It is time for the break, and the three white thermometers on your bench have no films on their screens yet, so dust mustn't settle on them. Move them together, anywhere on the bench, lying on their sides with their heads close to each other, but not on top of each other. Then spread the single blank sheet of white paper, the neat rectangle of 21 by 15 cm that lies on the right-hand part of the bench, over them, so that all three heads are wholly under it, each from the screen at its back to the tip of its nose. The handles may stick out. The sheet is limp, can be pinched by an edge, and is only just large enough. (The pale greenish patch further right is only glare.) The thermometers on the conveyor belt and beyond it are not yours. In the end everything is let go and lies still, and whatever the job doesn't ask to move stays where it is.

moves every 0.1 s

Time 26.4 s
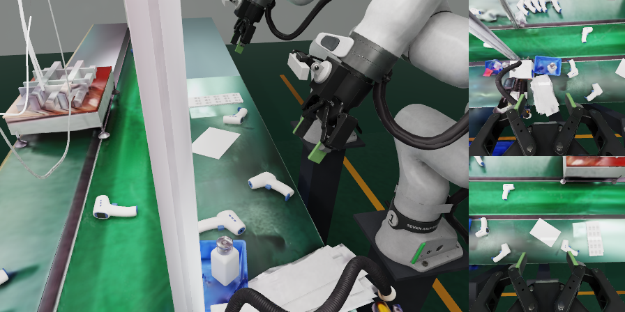C534 R500597569457590493480498598086e647549581 L532592394454589492485501599085e675550435

R501510507500496498500 L496507504500507499500
R503520514501493495500 L491513508500514498500
R504536525502487491500 L484524515501525496500
R505548534503482488500 L478531521501533495500
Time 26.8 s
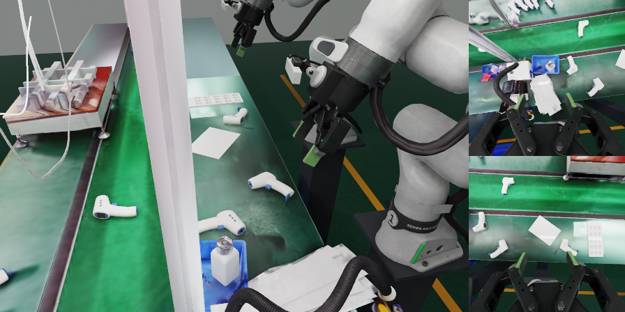C534 R501603573461592491474498596086e646548583 L531595396456590497499503600085e673548431

R506559542505478486495 L472538526501541494500
R507566546506476484495 L468542529501545493500
R507569548507474483493 L466544529499547493500
R505570550508473483500 L464543528498548493500
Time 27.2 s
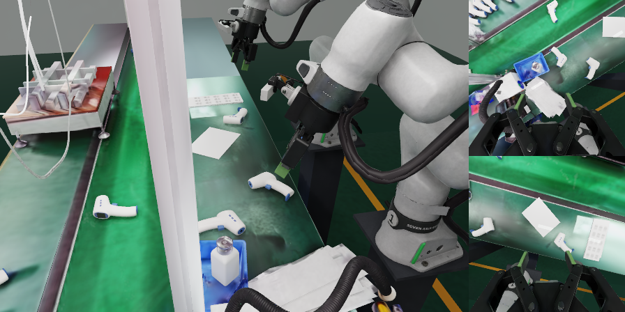C534 R504621586478597489452499588079e638541586 L524608404465593515542501591085e664539415

R503571551509473484500 L463543526497549493494
R500570552511473485500 L463543525496549494494
R499570553512473486496 L462543525495549494494
R498570554513473486500 L462543525494548495500
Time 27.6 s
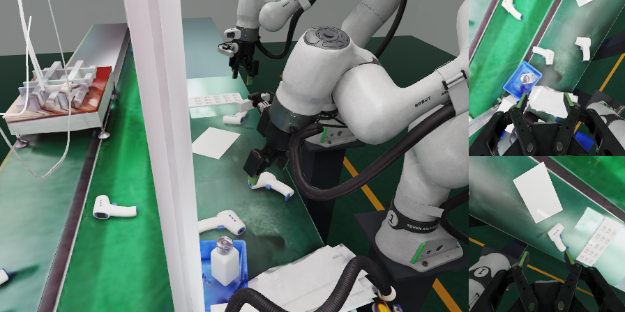C534 R508642600494600494431500573076e621532588 L516621412482595524580500560079e643530405

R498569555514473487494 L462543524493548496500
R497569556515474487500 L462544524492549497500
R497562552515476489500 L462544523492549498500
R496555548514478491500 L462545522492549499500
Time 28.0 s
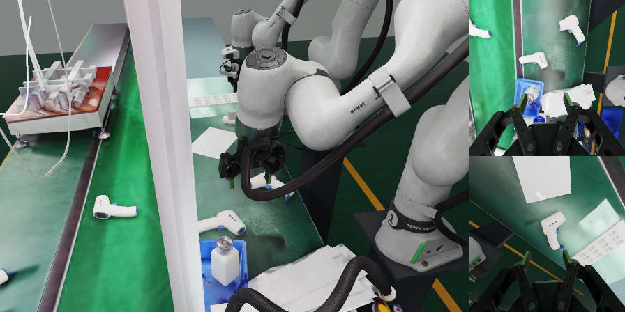C534 R510661613504600506416500554072e598525587 L507633420497597523599500515079e620525406

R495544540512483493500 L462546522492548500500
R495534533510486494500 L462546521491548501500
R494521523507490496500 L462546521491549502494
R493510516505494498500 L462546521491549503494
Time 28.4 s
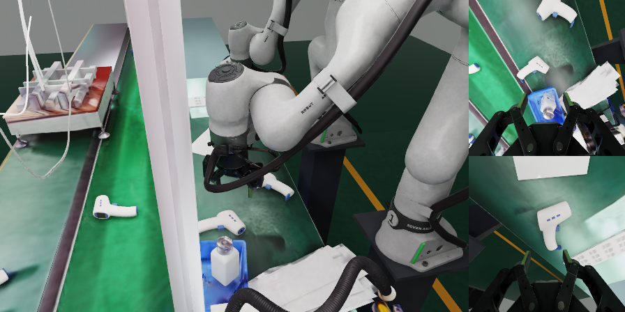C534 R511672620509599514410502544072e581524585 L498646427505599515594500467075e599525418

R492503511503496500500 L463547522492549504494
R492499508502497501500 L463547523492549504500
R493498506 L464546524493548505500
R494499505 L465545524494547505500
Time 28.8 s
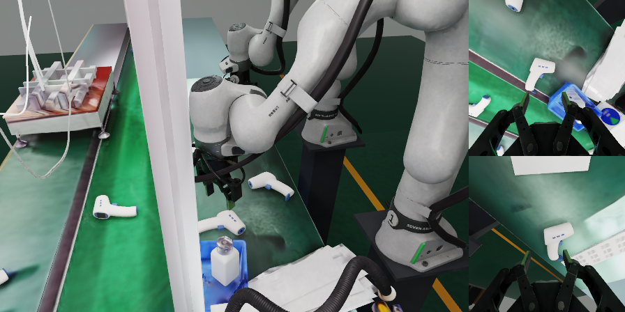C534 R510672621509598516409501542072e579524584 L489659434505600504567499426072e585530432

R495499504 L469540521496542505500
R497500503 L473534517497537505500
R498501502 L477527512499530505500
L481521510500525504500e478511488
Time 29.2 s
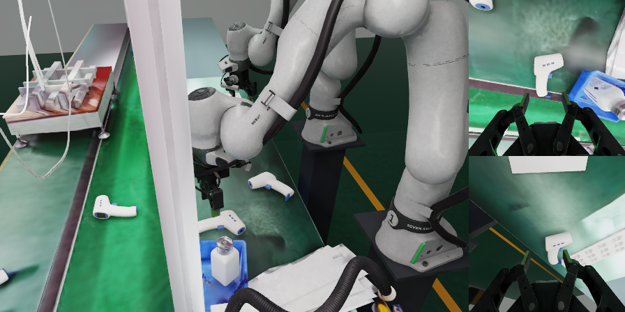C534 R509672622508598517409500541072e578524584 L482670440502600499537498407072e576535439

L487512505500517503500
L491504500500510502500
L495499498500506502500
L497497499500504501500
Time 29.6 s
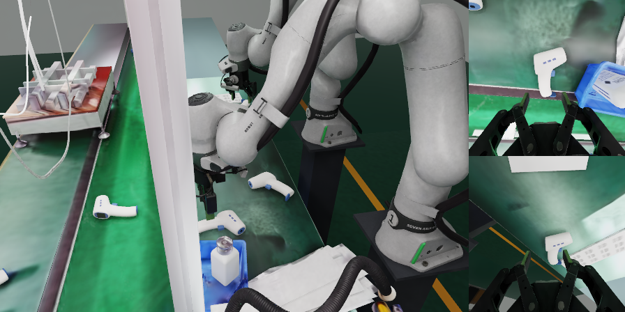C534 R509672622508598517409500541072e578524584 L479673441500600500529500404072e572537436

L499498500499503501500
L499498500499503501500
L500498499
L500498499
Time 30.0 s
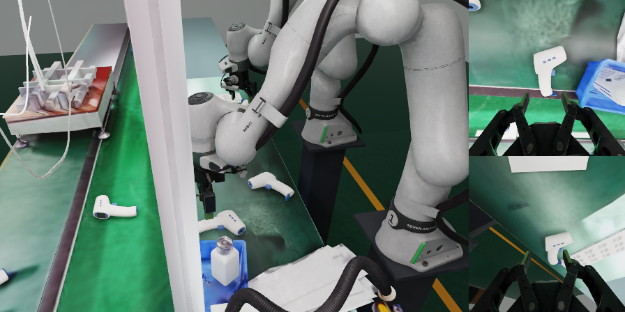C534 R509672622508598517409500541072e578524584 L479673441500600499526499404072e572537435

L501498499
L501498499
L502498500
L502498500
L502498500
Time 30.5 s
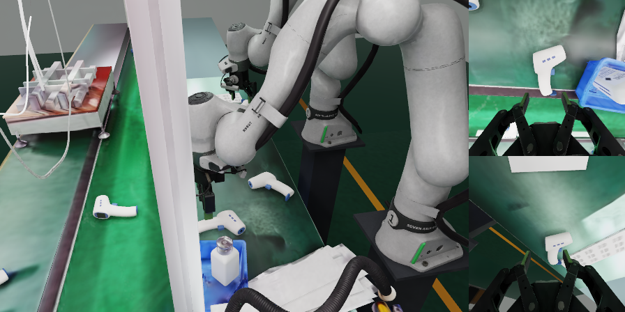C534 R509672622508598517409500541072e578524584 L478672441499600499526499403072e572537435

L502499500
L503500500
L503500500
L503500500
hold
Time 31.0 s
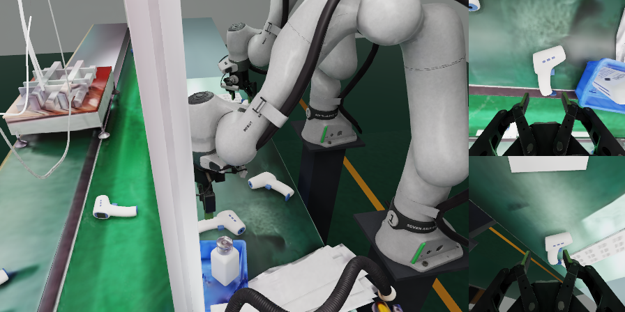C534 R509672622508598517409500541072e578524584 L479672441499600499526499404072e572537435

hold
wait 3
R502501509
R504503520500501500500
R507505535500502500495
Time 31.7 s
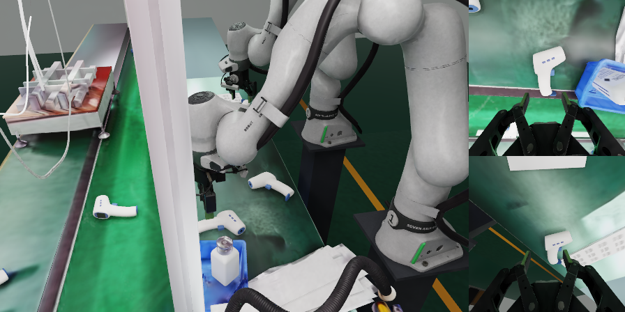C534 R509672624507598516409500542071e577525584 L479672441499600499526499404072e572536435

R510508547500502499495 Le498500490
R511512555501502499495 L499510501500500500494e492504489
R512515558 L498519501500500500494
R509527546502500498500 L497531500500499500494
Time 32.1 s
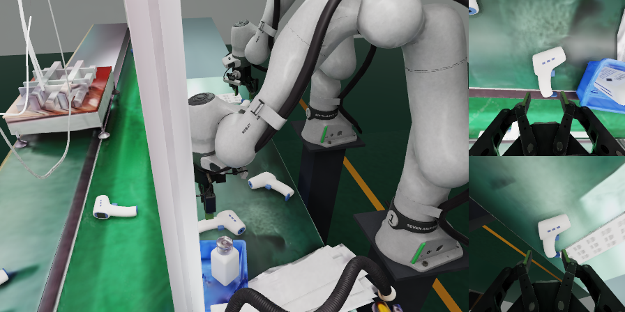C534 R512674638506599514411499545066e571526585 L480674441499600499524500403066e571537432

R507538533502500497500 L496541501
R504543519502499496500 L496545502e470522494
R503546510503498495500 L495544502e469522490
R502539506502498496500 L494535500
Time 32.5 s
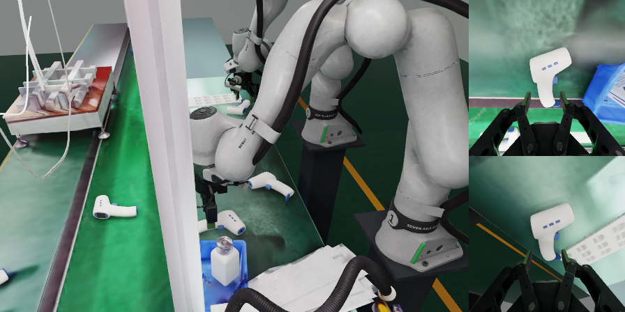C534 R513683643507599515411499546066e557530584 L480684442500600499523499403065e566541431

R502531505501498497500 L493527499500497500500
R501520505501498498460 L492517499500497500460
R500511504500499498460 L492511501500497500460e489509494
R500506503500499499460 L492508501500497500460e491508494
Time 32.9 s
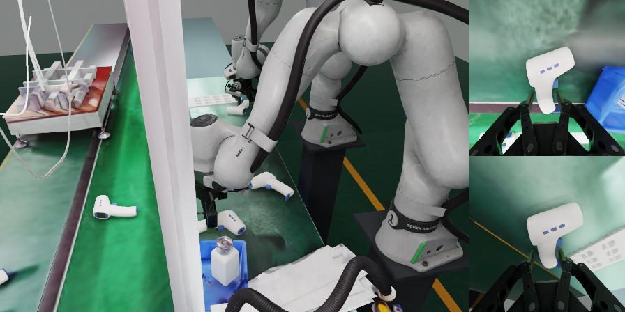C534 R513688644508598517411500545049e550534585 L480688442499600499522499403049e563543429

R499505501500499499460 L493507500500497500460
R500505500499499499460 L493508499500497500460
R501505500499499499461 L494508500500497500460
R501505500499499499461 L495508500500497500460
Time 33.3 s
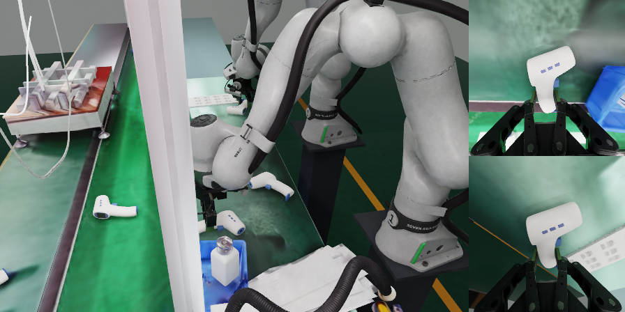C534 R513688645508598516411500545039e550534585 L480687442499600499524499403039e563543428

R501505499500500499461 L495508501500498500460
R502505499 L496508500
R502505499 L497508500
R502505499 L498508500
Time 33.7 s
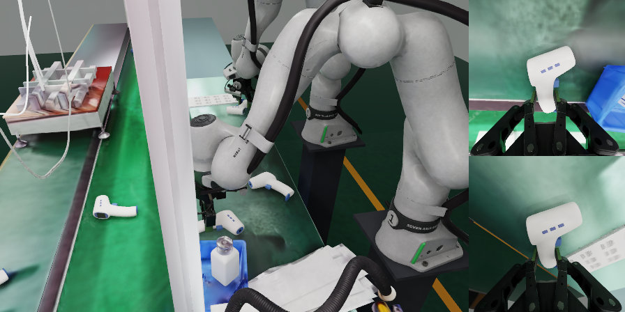C534 R513688645508598516411500545039e550534585 L479687442499600499525499403039e562543428

R502505499 L498508500
R502493499 L499496500
R502481499 L499485500
R501465495 L500466506
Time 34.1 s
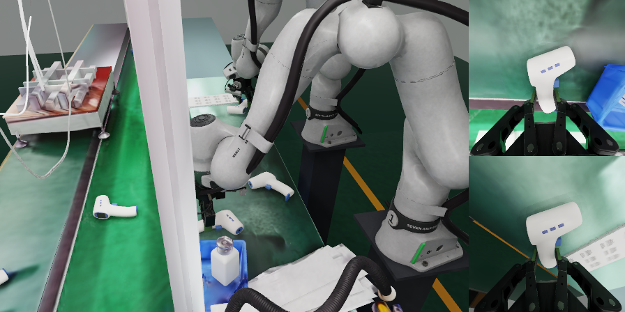C534 R513687646509598518410500544039e551533585 L478687442498600499525500403039e563543428

R500449488499502499490 L501448511e528478491
R497447469498506500490 L504444532500502498490e529477495
R497450453496510502490 L508446548499503498490
R498465438495513503490 L511461563498504498490
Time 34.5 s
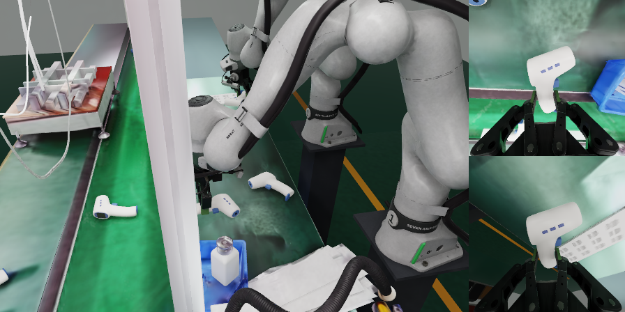C534 R511675642511597520412500548039e564527583 L476676452498600501523501403039e566540428

R500478429495514503490 L512476574498505498490
R502489426496514502490 L512487578498505498490
R502494426497514501490 L510493579498505498490
R502496428498514500490 L507496578498505498490
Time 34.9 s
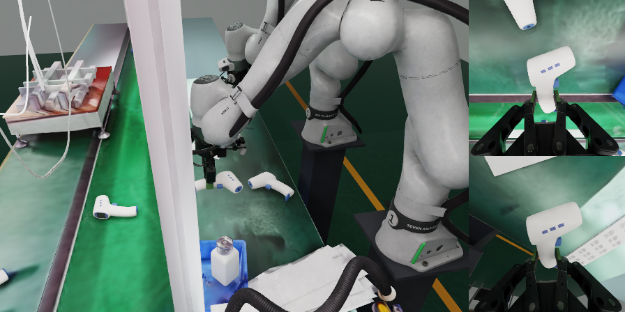C534 R509673623511598515420500560039e575525584 L479673477497600501518502402039e566541434

R502495430499514500490 L504498577498505498490
R502495432499514500490 L503502573498504498490e485520525
R502494433499515500490 L504506570497504498490e483523526
R502494436498515499490 L506517553497503498490
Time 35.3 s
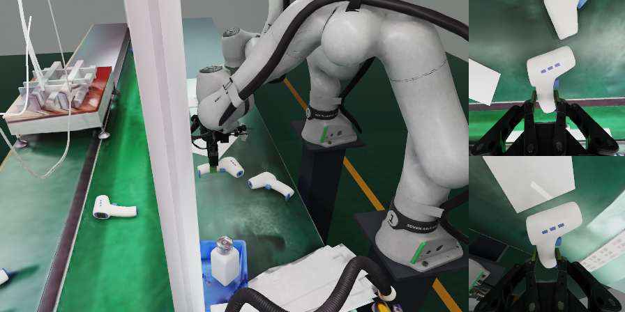C534 R507673604512598514428499570039e577524581 L481676500497600502513502401039e562546441

R503494438498514499490 L508527538497502498490
R504495449499512499490 L509528519497501498490
R505495458499510499490 L507525508497501498490
R507494473499507499490 L502512502
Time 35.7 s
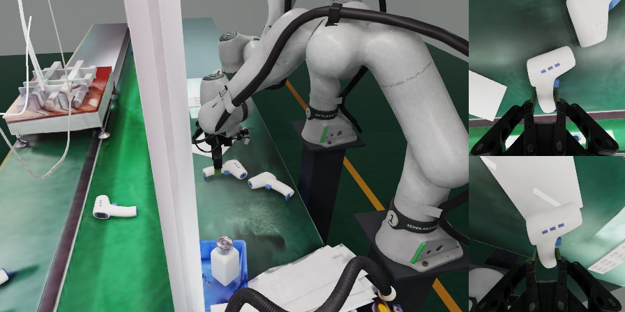C534 R505673590513598512435499576039e576524579 L484686508500600500512500401039e557553446

R508494485499504499490
R509494492499503499490 L498494499
R509494494499502499490 L499493498
R509494494 L500494498
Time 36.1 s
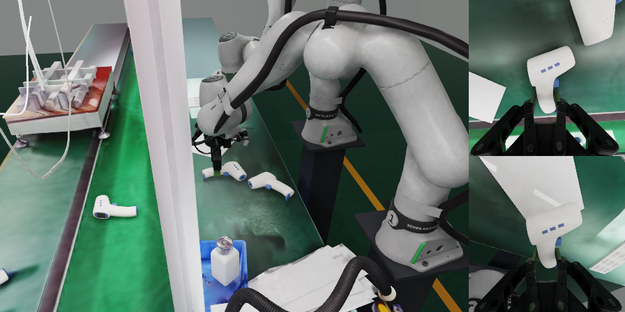C534 R505673589514598512437499577039e576524579 L483687508500600500512500401039e557554447

R509494494 L502494498
R508494494 L503494497
R505495495 L503495497
R503497497 L503495496
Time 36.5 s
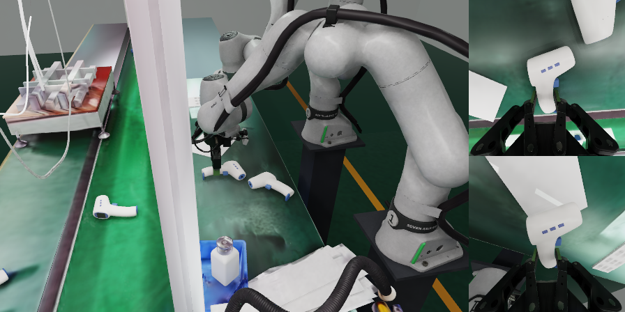C534 R507672587515598511438501578039e579524580 L483686509499600499511499401039e557554447

L504497496
L504499497
R499501503 L504500498
R499501503 L504501499
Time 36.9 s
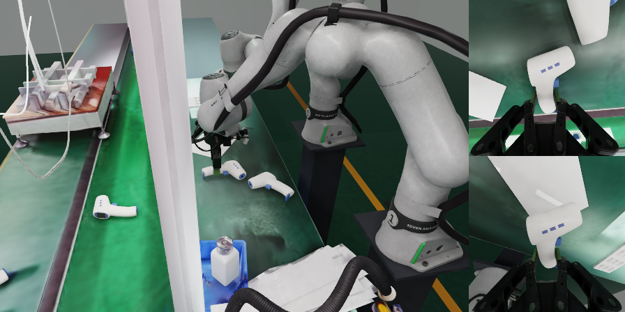C534 R507672587514598510438501579039e580524581 L483685508499600498511498401039e558553447

R499501503 L503501499
R499501502
R499501502
R499501501
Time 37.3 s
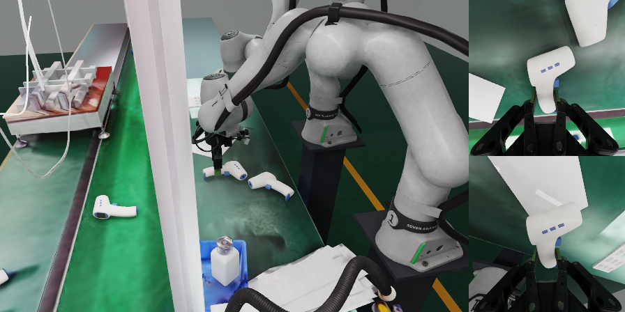C534 R507672587514598511438501578039e580524581 L484685508500600498511498401039e558553447

R499501501
R499501501
R499501501
R499501501 L504501501
R499501501 L509503501501501500490
R499501501 L512504501
R499501501 L514504502
R498501501 L512503504
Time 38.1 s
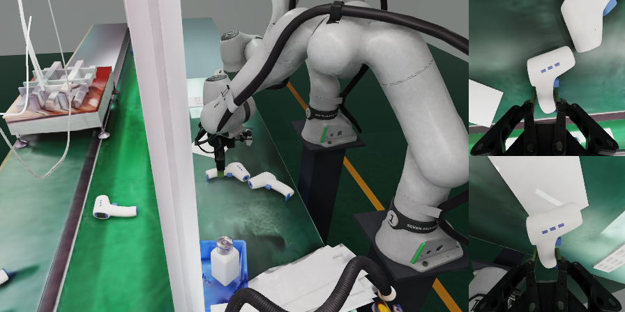C534 R507672587515598511438501578039e580524581 L487687506501600497511497401039e559552447

R498501501 L511502505
R498500501 L507501506502501501520
R498500500 L503500506502501501520
L501499506502501502520
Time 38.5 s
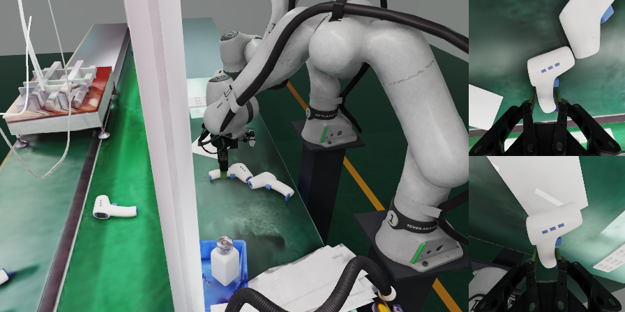C534 R507672587515598511438501578039e580524580 L489687506501600497510497401049e559551447

L500500506502501502515
L500501505502501501506
L500501505
L500502505
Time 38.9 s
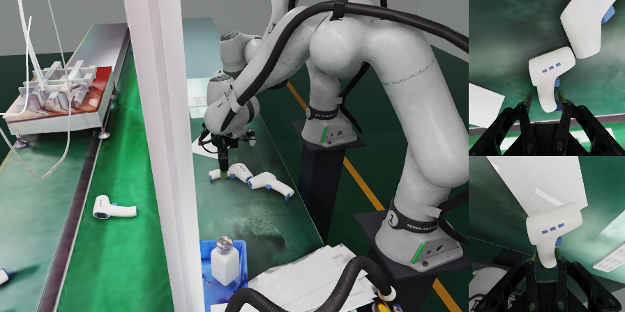C534 R507672587515598511438500578039e580524580 L489687507500600498510498401059e560551447

L500501503
L499502502
hold
hold
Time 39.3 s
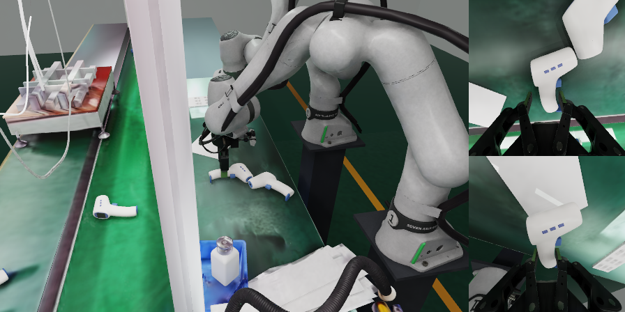C534 R507672587515598511438500578039e579524580 L489687508499600499510499400059e560550447

hold
L499488500
L499476500
R502500487500503500490 L500455494
R505501475500506500490 L503437487500498499500
R511501454500511500490 L510432464499495496500
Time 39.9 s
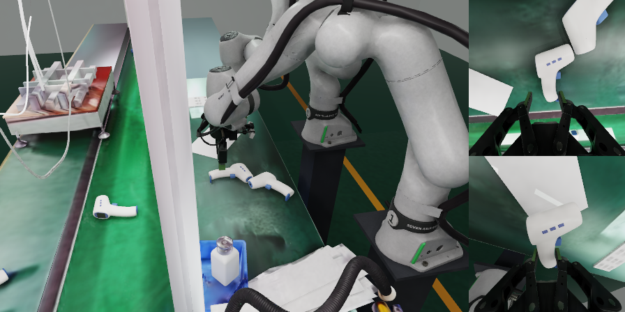C534 R507672584514598512440499580039e579524580 L487677508498600501512501401059e563546444

R518502438499514499490 L518435444499492494500
R526502424498517499490 L524446425499490492500
R532501418498519499490 L529457414500489491500
R538500417498520499490 L531464411501488491500
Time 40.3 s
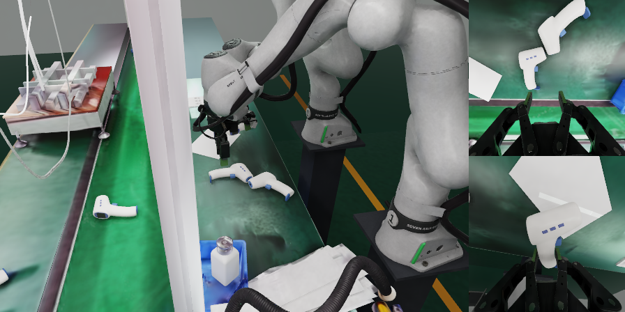C534 R511674562516598510454499589039e579523576 L490662488504600501523500403059e574536435

R542498418498520499490 L532466413502488491500
R548497422498520500490 L532466415502488491500
R553497425498520500490 L531464417502487492500
R556499430498519500490 L530463418503487492500
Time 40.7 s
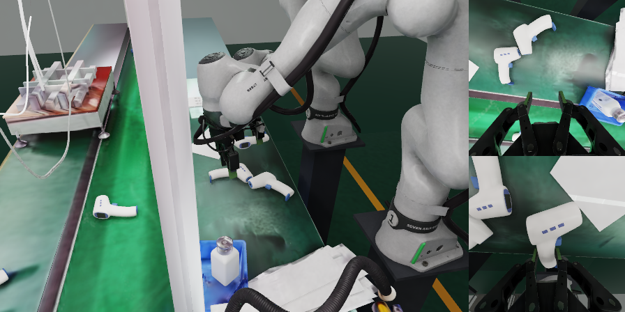C534 R524674538518598507471499596039e580523572 L496654461511599503537498407059e586529428

R556503434498518501490 L529462420504487493500
R544515446498514501490 L528463422505488493500
R532526457498511501490 L527463424505488493500
R518531473499508500490 L525467434505489494500
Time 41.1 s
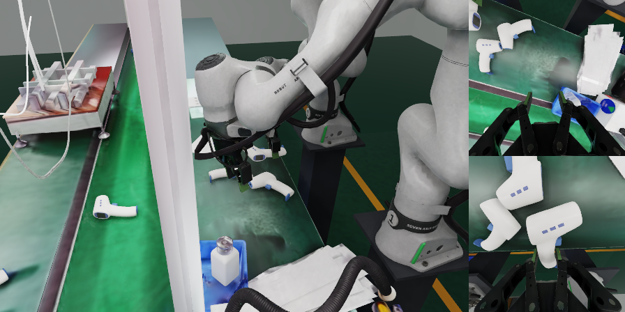C534 R536677520517598502484501599039e581523566 L502645435517598507551497414059e596525424

R508534485500505499490 L522470443505491495500
R502526494501503499490 L517476460505493496500
R498516497 L513480472505495497500
R497508498 L509485488504498497500
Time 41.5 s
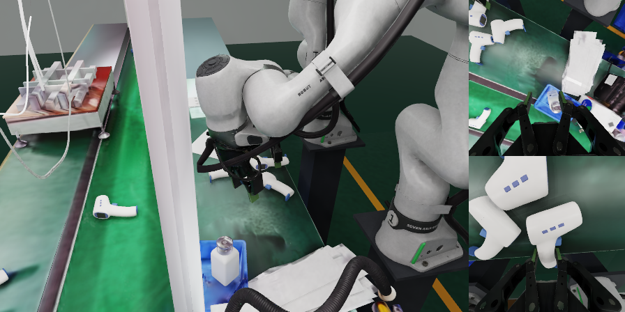C534 R538685518518598503487499599039e575525558 L506639420519597511558497419059e602524421

R497502498 L506489498504500498500
R499500498 L503491504503501499500
L502492505503502499500
L502492505503502499500
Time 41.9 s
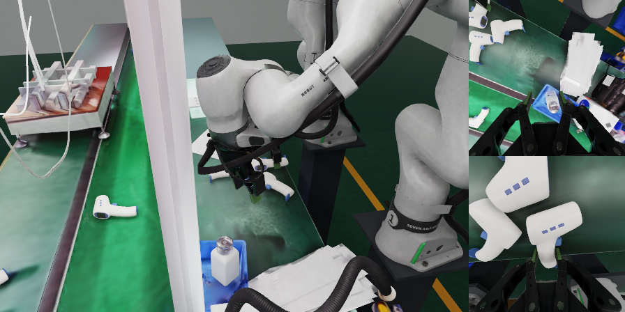C534 R537685517518598503487500599039e574525557 L507639419520597512559498419059e602524421

L502492505503502499500
L501493504
L499494502
L498496501
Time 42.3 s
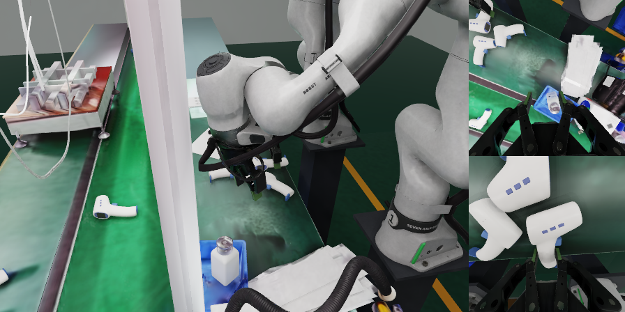C534 R537685517518598502487500599039e574525557 L508637420521597513558499418059e603524421

L498498500
hold
hold
L499502501
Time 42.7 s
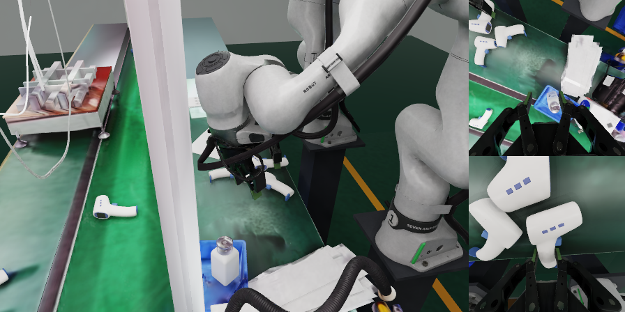C534 R537685517518598502487500599038e574525557 L508637420521597514558499418059e603524421

L500502501
L500502501
L500502500
L500502500
L500502500
hold
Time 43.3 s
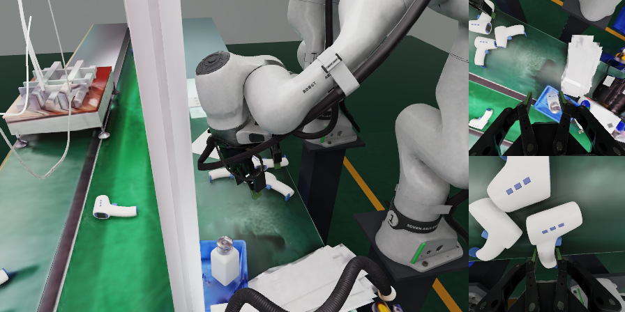C534 R537685517518598502487500599038e574525557 L508637420521597514557499418059e603524421

hold
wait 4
R499502498
R497504494
R496506491500499500490
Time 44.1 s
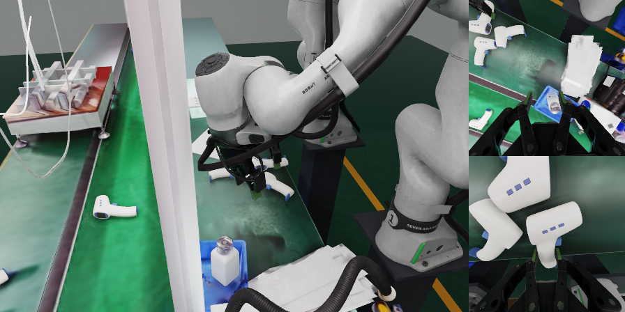C534 R537685517518598502487501599038e574526556 L508637420521597514557499418059e603524421

R495508489
R495508488500498499490
R495508489
R496507491500498499521
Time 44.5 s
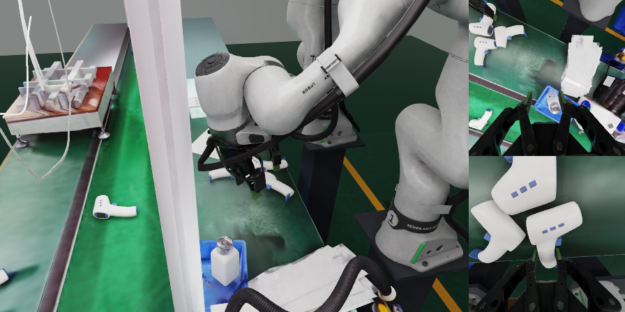C534 R536686515518598502486501599038e572526554 L508637420521597514557499418059e603524421

R496505492500499500521
R497504493500499500521
R499503494501499500515
R499503494501499499506
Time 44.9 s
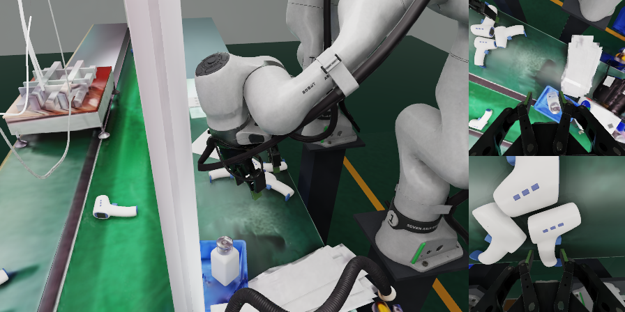C534 R536687515518598502486501599060e572527553 L508637420521597514557499418059e603524421

R499503495
R499503496
R500502498
hold
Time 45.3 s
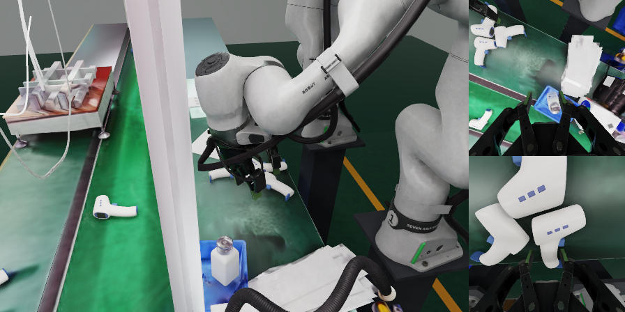C534 R536688513518598502485501599060e571527552 L508637420521597514557499418059e603524421

hold
hold
R501498501
R501484501
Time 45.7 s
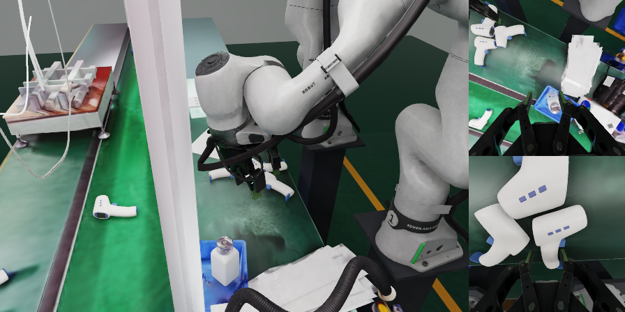C534 R536688513518598503484500599060e571527552 L508637420521597514558499418059e603524421

R501471501
R491451505499503501500
R481435509498505502500
R458443521498511504494
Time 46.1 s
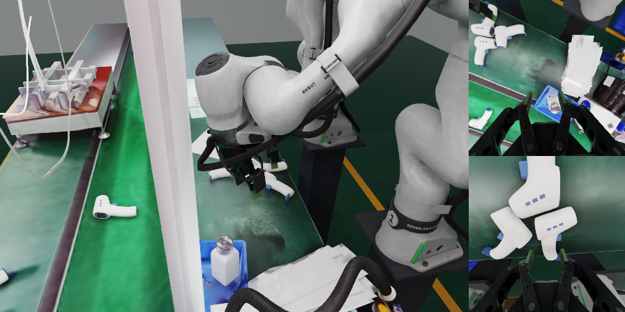C534 R532678513518598503487499599059e575525559 L508637420521597514558499418059e603524421

R440457530498516506494
R427478538499519506491
R421494541500520506495
R418503539501520505491
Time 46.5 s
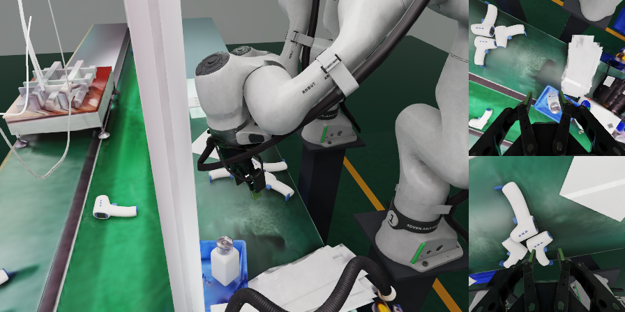C534 R511669524512599498506502600049e576524567 L508637420521597514558499418059e603524421

R415508537502520505495
R412512535503520506491
R410514533503520507495
R417514529503518507493
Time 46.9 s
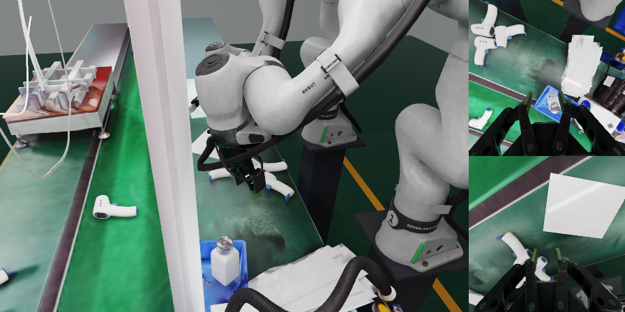C534 R487670535506600497527501596039e566526563 L508637420521597514558499418059e603524421

R424513526503517506500
R440511519502513505500
R452509513501511504500
R469507506500507503500
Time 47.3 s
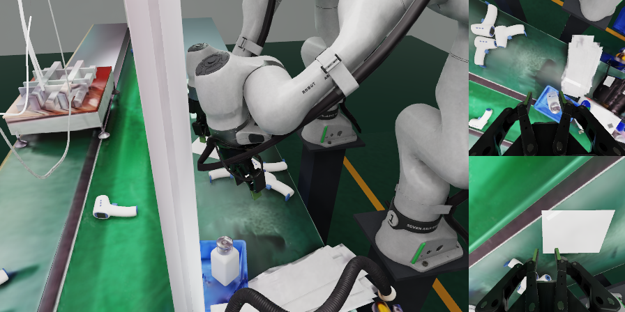C534 R471673542503600499539500592036e556531559 L508637420521597514558499418059e603524421

R481504502500504502500
R489502500500502502500
R494500499
R495499499
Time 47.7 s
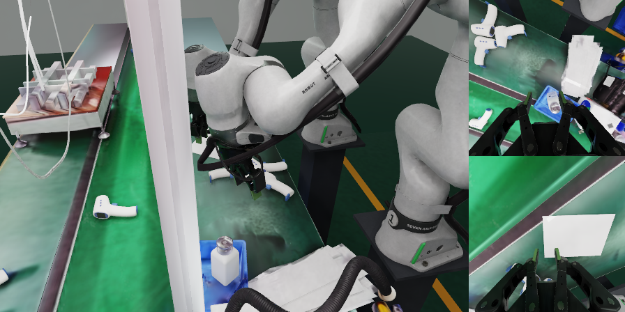C534 R468674543502600500541499591036e553532557 L508637420521597514558499418059e603524421

R496499499
R496499499
R497500499
hold
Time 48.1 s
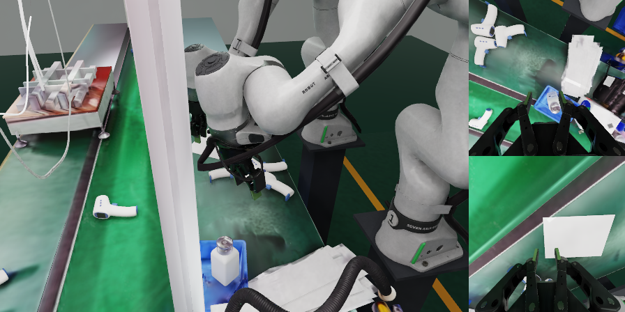C534 R467673543501600499541500591036e553532557 L508637420521597514558499418059e603524421

hold
hold
hold
hold
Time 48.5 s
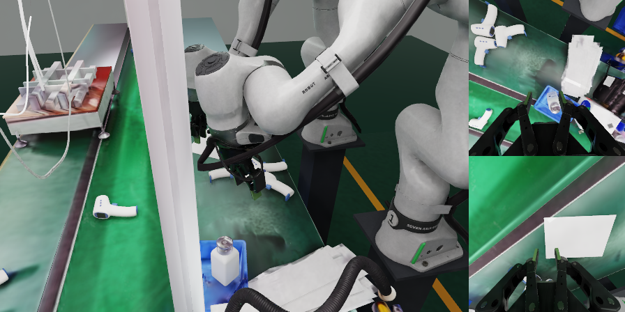C534 R467674542501600499541500591036e553532557 L508637420521597514558499418059e603524421

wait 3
R501509500
R501518500
R501528500
R502536499
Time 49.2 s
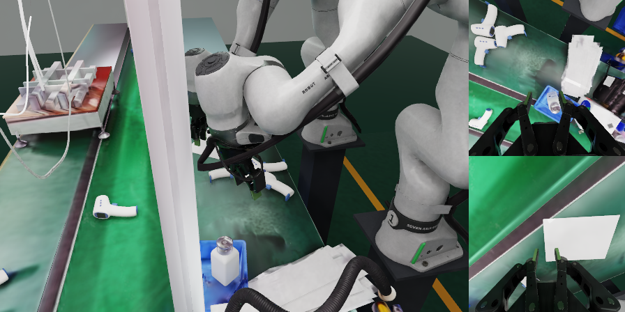C534 R467678543500600500543500590036e551534555 L508637420521597514558499418059e603524421

R502534498
R501531498
R500522499
R498516499
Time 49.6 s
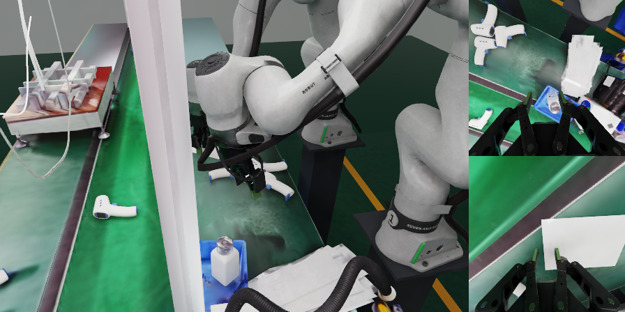C534 R468687542501600501543499591036e546538552 L508637420521597514558499418059e603524421

R496511499
R496509499
R496506498498498500464
R497503498498498500464
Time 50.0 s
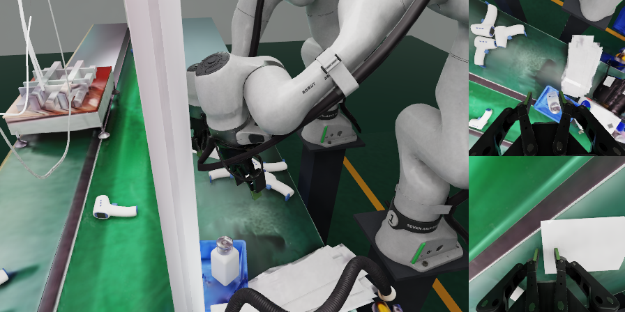C534 R468689543501600501542499591029e544539551 L508637420521597514558499418059e603524421

R497502498498499500466
R496501496498499500475
R498503496499498499486
R498502498499498499491
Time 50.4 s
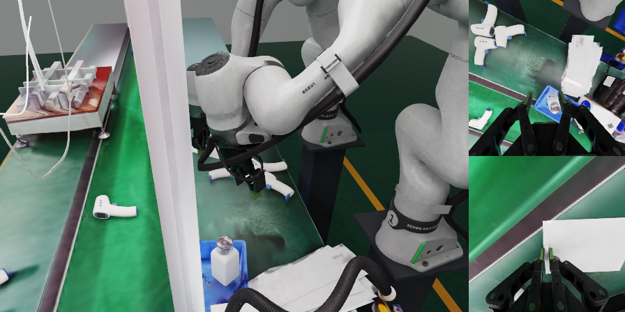C534 R468689543500600500542500591009e544539551 L508637420521597514558499418059e603524421

R498502498499498499491
R498502498499499499491
R498502498
R498502498
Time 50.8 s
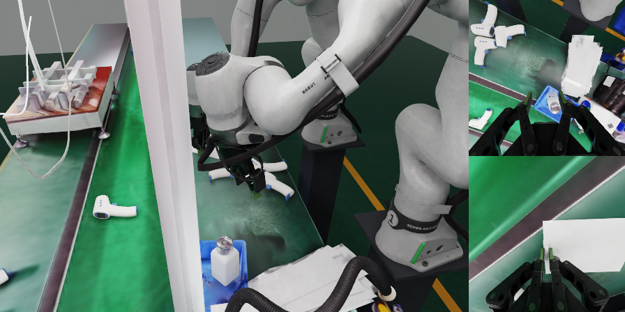C534 R468689543500600499542500591009e544539552 L508637420521597514558499418059e603524421

R498502498
R498502498
R497491495
R496481492
R497465487500496500491
R500450483500494499491
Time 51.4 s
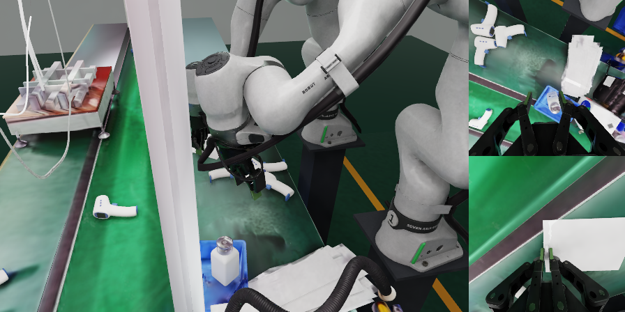C534 R466686541499600499540501592009e545538553 L508637420521597514558499418059e603524421

R513440484500486498491
R525435487501480498491
R536440493501474498491
R545446497501470498491
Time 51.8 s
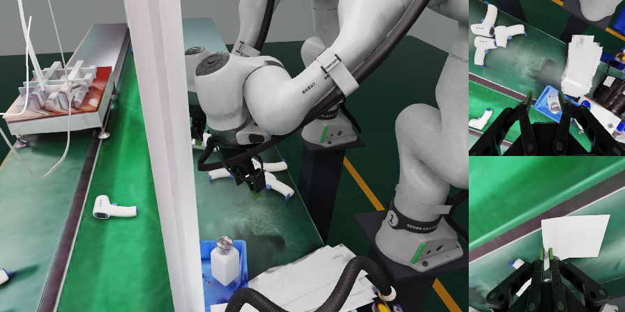C534 R468672535499600499522501598009e555532557 L508637420521597514558499418059e603524421

R551453501501468498491
R553456501501467498491
R554457501500466499491
R554457500500466499491
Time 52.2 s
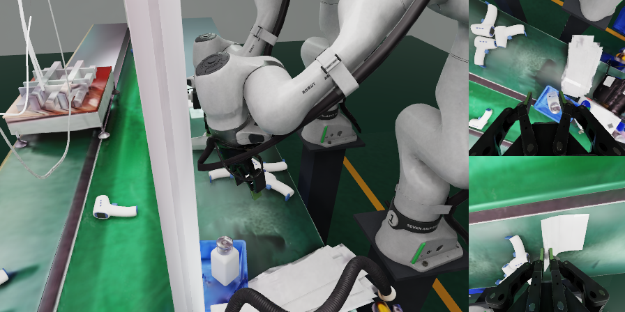C534 R478661534500600499489501599009e567526564 L508637420521597514558499418059e603524421

R555457498500466499491
R556457496501466499491
R557459488501469499491
R557462482501473500491
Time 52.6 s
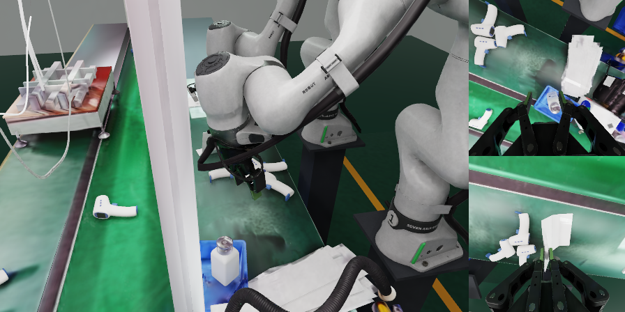C534 R490651530501600499459501591009e581523572 L508637420521597514558499418059e603524421

R553469475501480500491
R549475472501486500491
R543482472502492500491
R538486473502496499491
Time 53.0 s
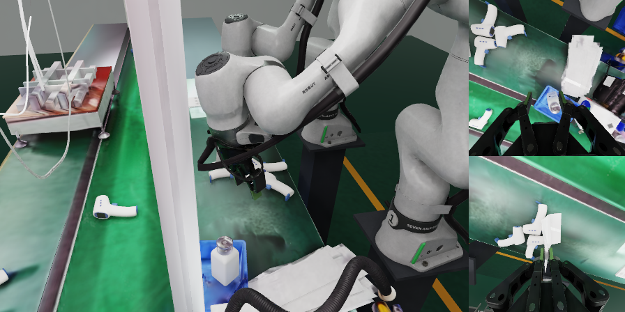C534 R501645519500600499445501584009e589523576 L508637420521597514558499418059e603524421

R532489479
R527491483
R520492493
R515493499
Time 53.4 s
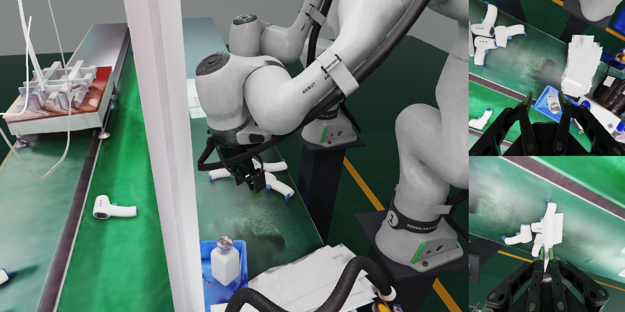C534 R506644513500600499444501583009e591523576 L508637420521597514558499418059e603524421

R512493503
R511493504
R511493504
R511493505
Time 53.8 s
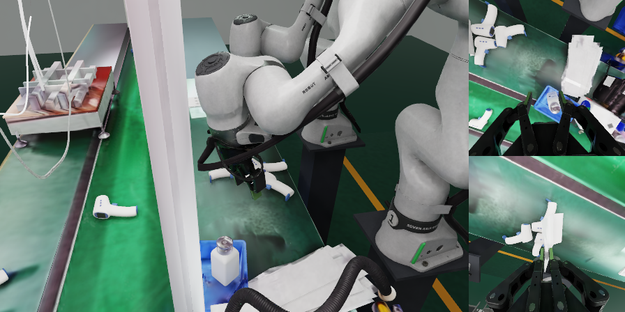C534 R507644513501600500444501583009e591523577 L508637420521597514558499418059e603524421

R509494504
R507495503
R504498502
R502501502
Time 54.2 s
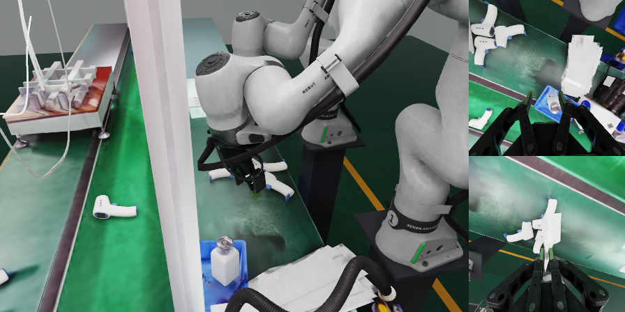C534 R509642513502600500445501584009e593523579 L508637420521597514558499418059e603524421

R500502501
R499502501
R498502500
R497501500
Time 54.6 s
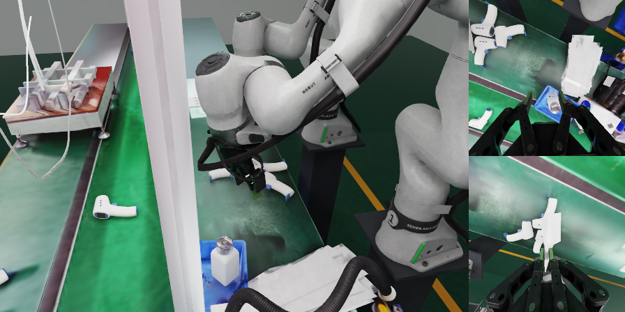C534 R510642514502600500445501584009e594523579 L508637420521597514558499418059e603524421

R497501500
R497501500
R497501500
R497501500
R497501500
R498501500
R498501499
R498501499
R498501499
R498501499
R498500499
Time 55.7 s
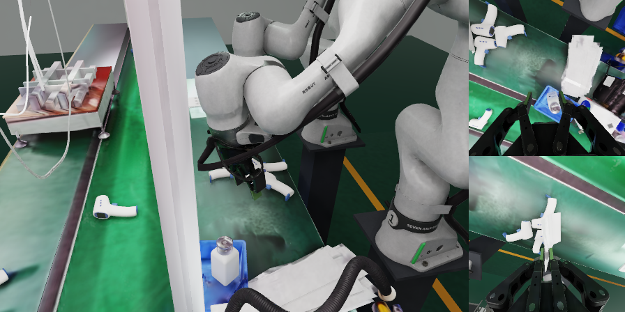C534 R510643514502600501445501584009e593523579 L508637420521597514558499418059e603524421

R498500498
R498500498
R498500498
R502506492
R507513487
R513522479
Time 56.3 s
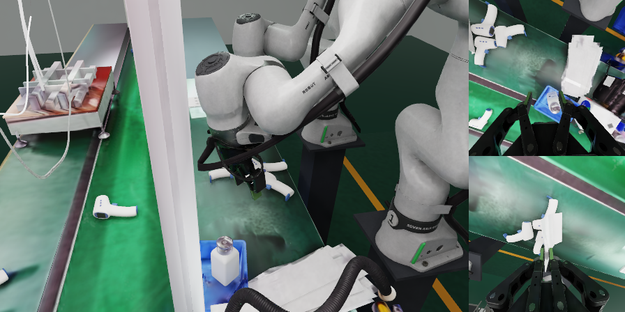C534 R510644512501600500445500583009e592523577 L508637420521597514558499418059e603524421

R518529474
R522534471
R525537470
R525537469
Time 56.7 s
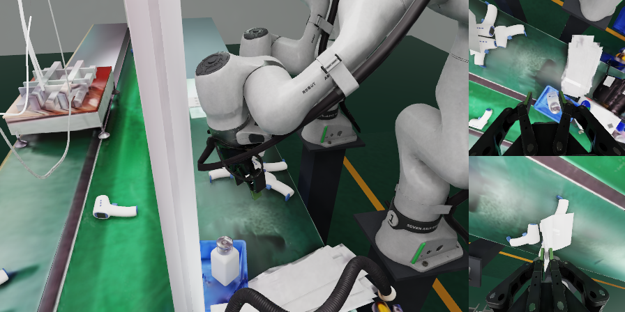C534 R514653503500600501444499583009e586523571 L508637420521597514558499418059e603524421

R525537470
R525536471499503499491
R524536472499503499491
R523533473499503499491
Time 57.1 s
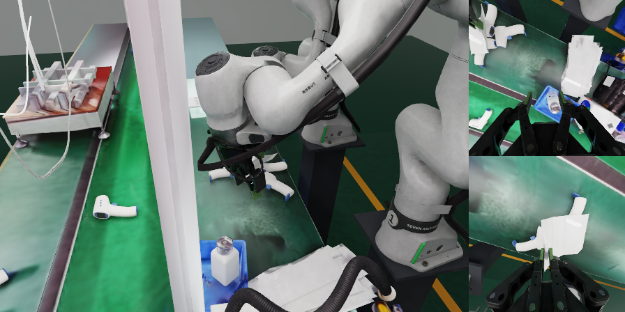C534 R520663494500600501444499583009e580524563 L508637420521597514558499418059e603524421

R522531474
R519529476
R517527477
R514526481
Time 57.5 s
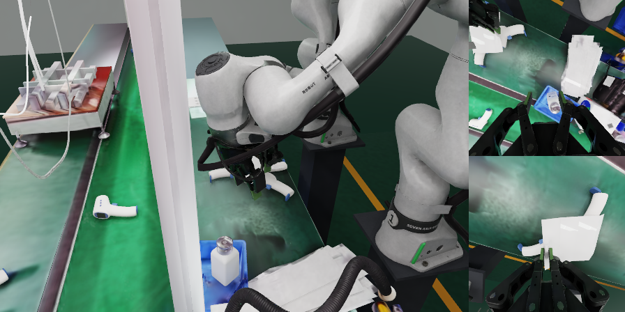C534 R526671488500600501445500584009e575526555 L508637420521597514558499418059e603524421

R511526483
R509523487
R507520490
R505513493
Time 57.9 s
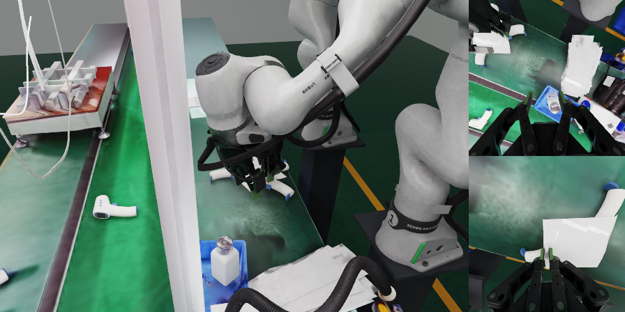C534 R528678485501600501446500584009e571528549 L508637420521597514558499418059e603524421

R504507495
R503502497
R503499497
R502499498
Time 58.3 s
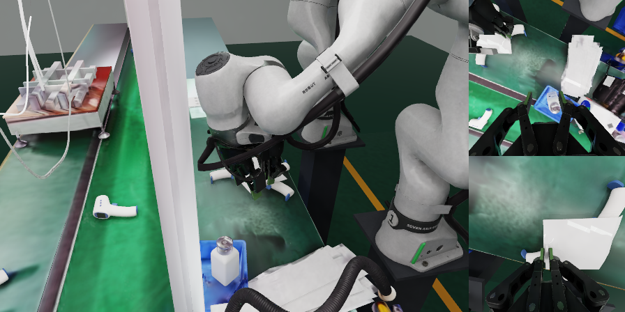C534 R528679484501600501446500584009e570529547 L508637420521597514558499418059e603524421

hold
hold
R500499502
R499499502
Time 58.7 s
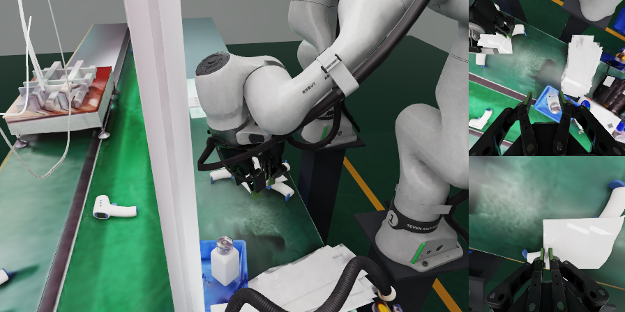C534 R529679483501600500446500584009e570529547 L508637420521597514558499418059e603524421

R499499502
R499499502
R499499502
R500499502
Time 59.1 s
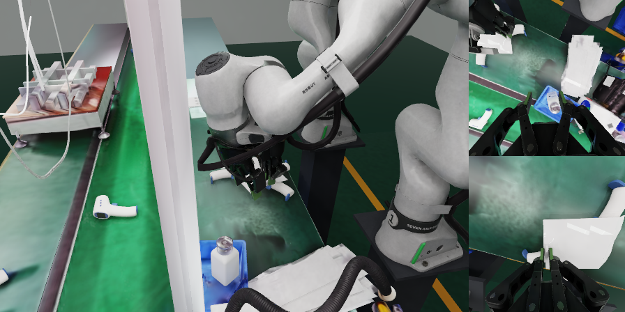C534 R529679483501600500446500584009e570529547 L508637420521597514558499418059e603524421

R500499502
R500499502
R500499502
R500499502500499500521
R501499502500499500521
R501499502500499500521
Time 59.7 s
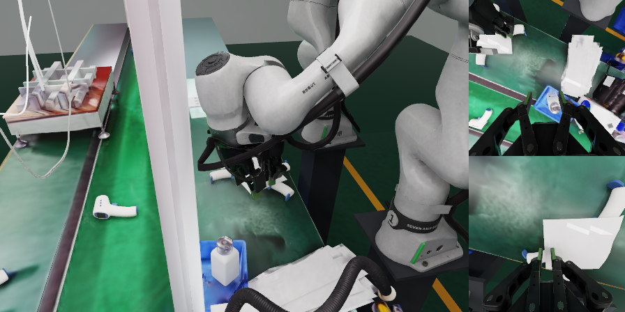C534 R528679483501600500446500584022e570529547 L508637420521597514558499418059e603524421

R501499501500499500512
hold
hold
hold
hold
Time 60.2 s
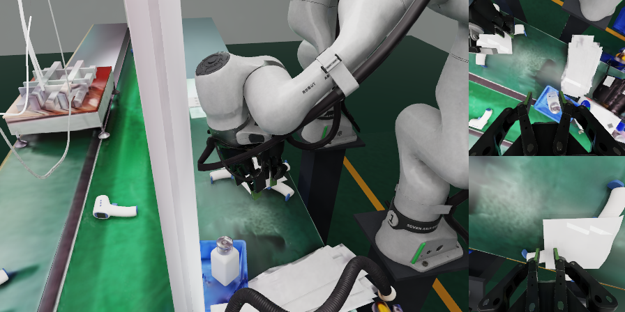C534 R528679483501600500446500584030e570529547 L508637420521597514558499418059e603524421

hold
hold
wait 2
R500488500
R500475501
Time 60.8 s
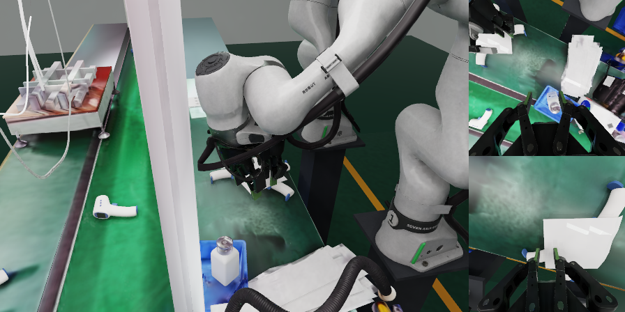C534 R528678483501600500445500584030e572528549 L508637420521597514558499418059e603524421

R500455508
R500440517
R500432533
R501431548
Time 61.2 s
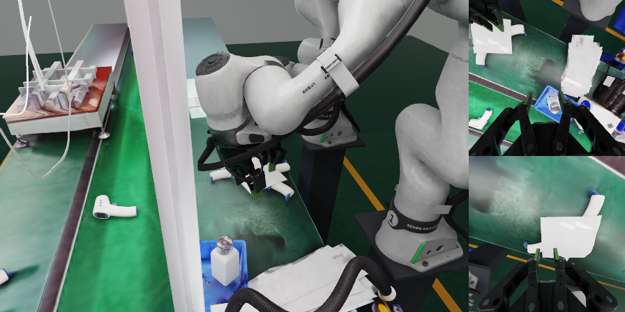C534 R526663487500600500445500583030e580524560 L508637420521597514558499418059e603524421

R502438555
R503446556
R504459545
R505469535
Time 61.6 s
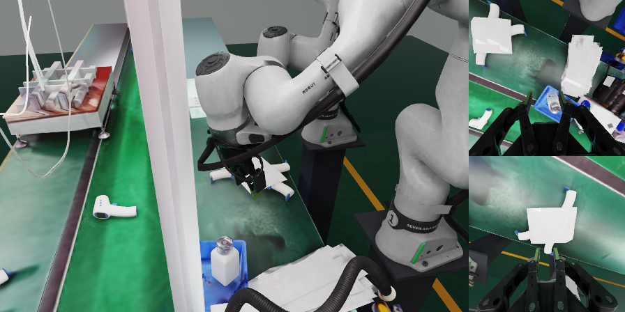C534 R525648502499600501445499584030e595523577 L508637420521597514558499418059e603524421

R506482521
R505491511
R505497504500501497500
R503499502500501497500
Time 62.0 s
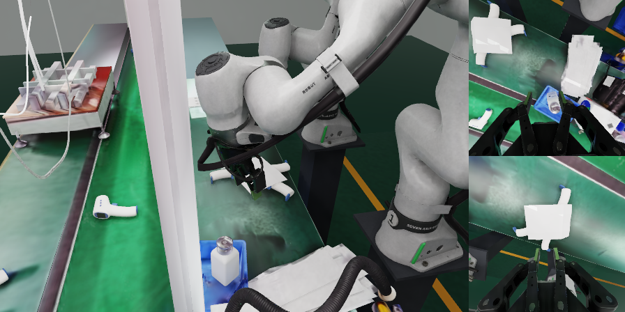C534 R526645505498600500445499584030e600524582 L508637420521597514558499418059e603524421

R503499501500501497500
R502499500500501497500
R502499499500501497500
R501498498
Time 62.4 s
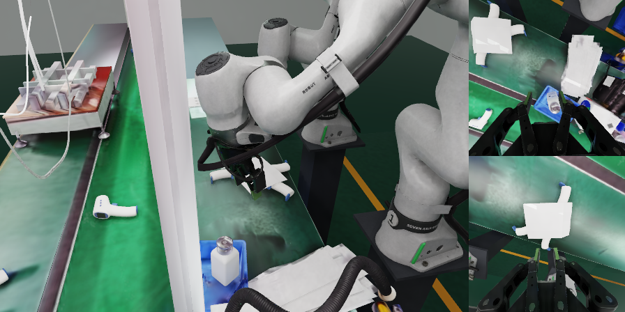C534 R527645506500600500446500584030e600524582 L508637420521597514558499418059e603524421

R500498497
R499498497
R499498497
R500500497
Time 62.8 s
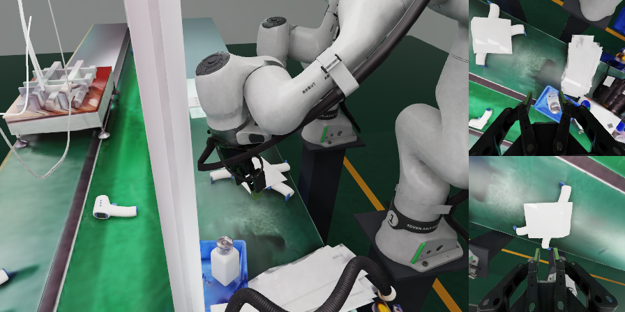C534 R527644506501600500446500584030e600524582 L508637420521597514558499418059e603524421

R500501498
R501501498
R501502499
R501502499
hold
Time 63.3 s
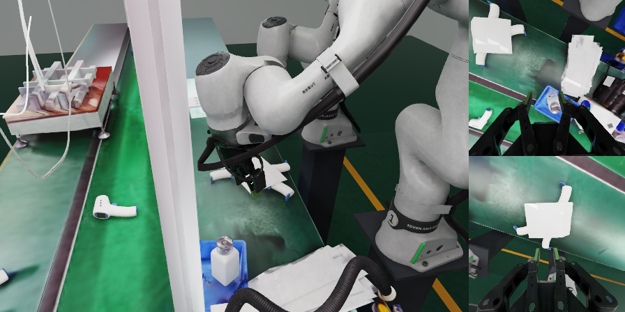C534 R527644506501600500446500584030e600524582 L508637420521597514558499418059e603524421

hold
hold
hold
hold
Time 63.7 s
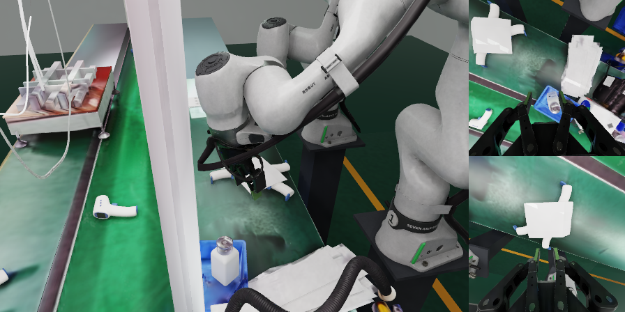C534 R527645506502600500446500584030e599524582 L508637420521597514558499418059e603524421

hold
hold
hold
hold
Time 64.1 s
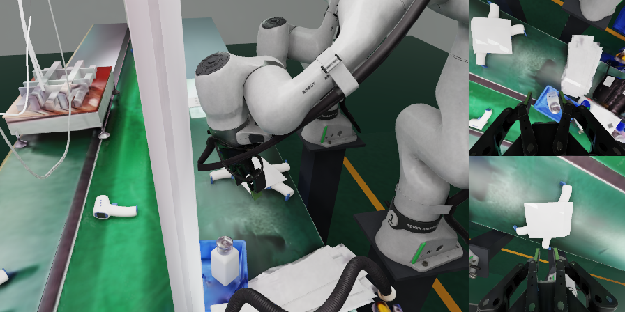C534 R527645506502600500446500584030e599524582 L508637420521597514558499418059e603524421

done
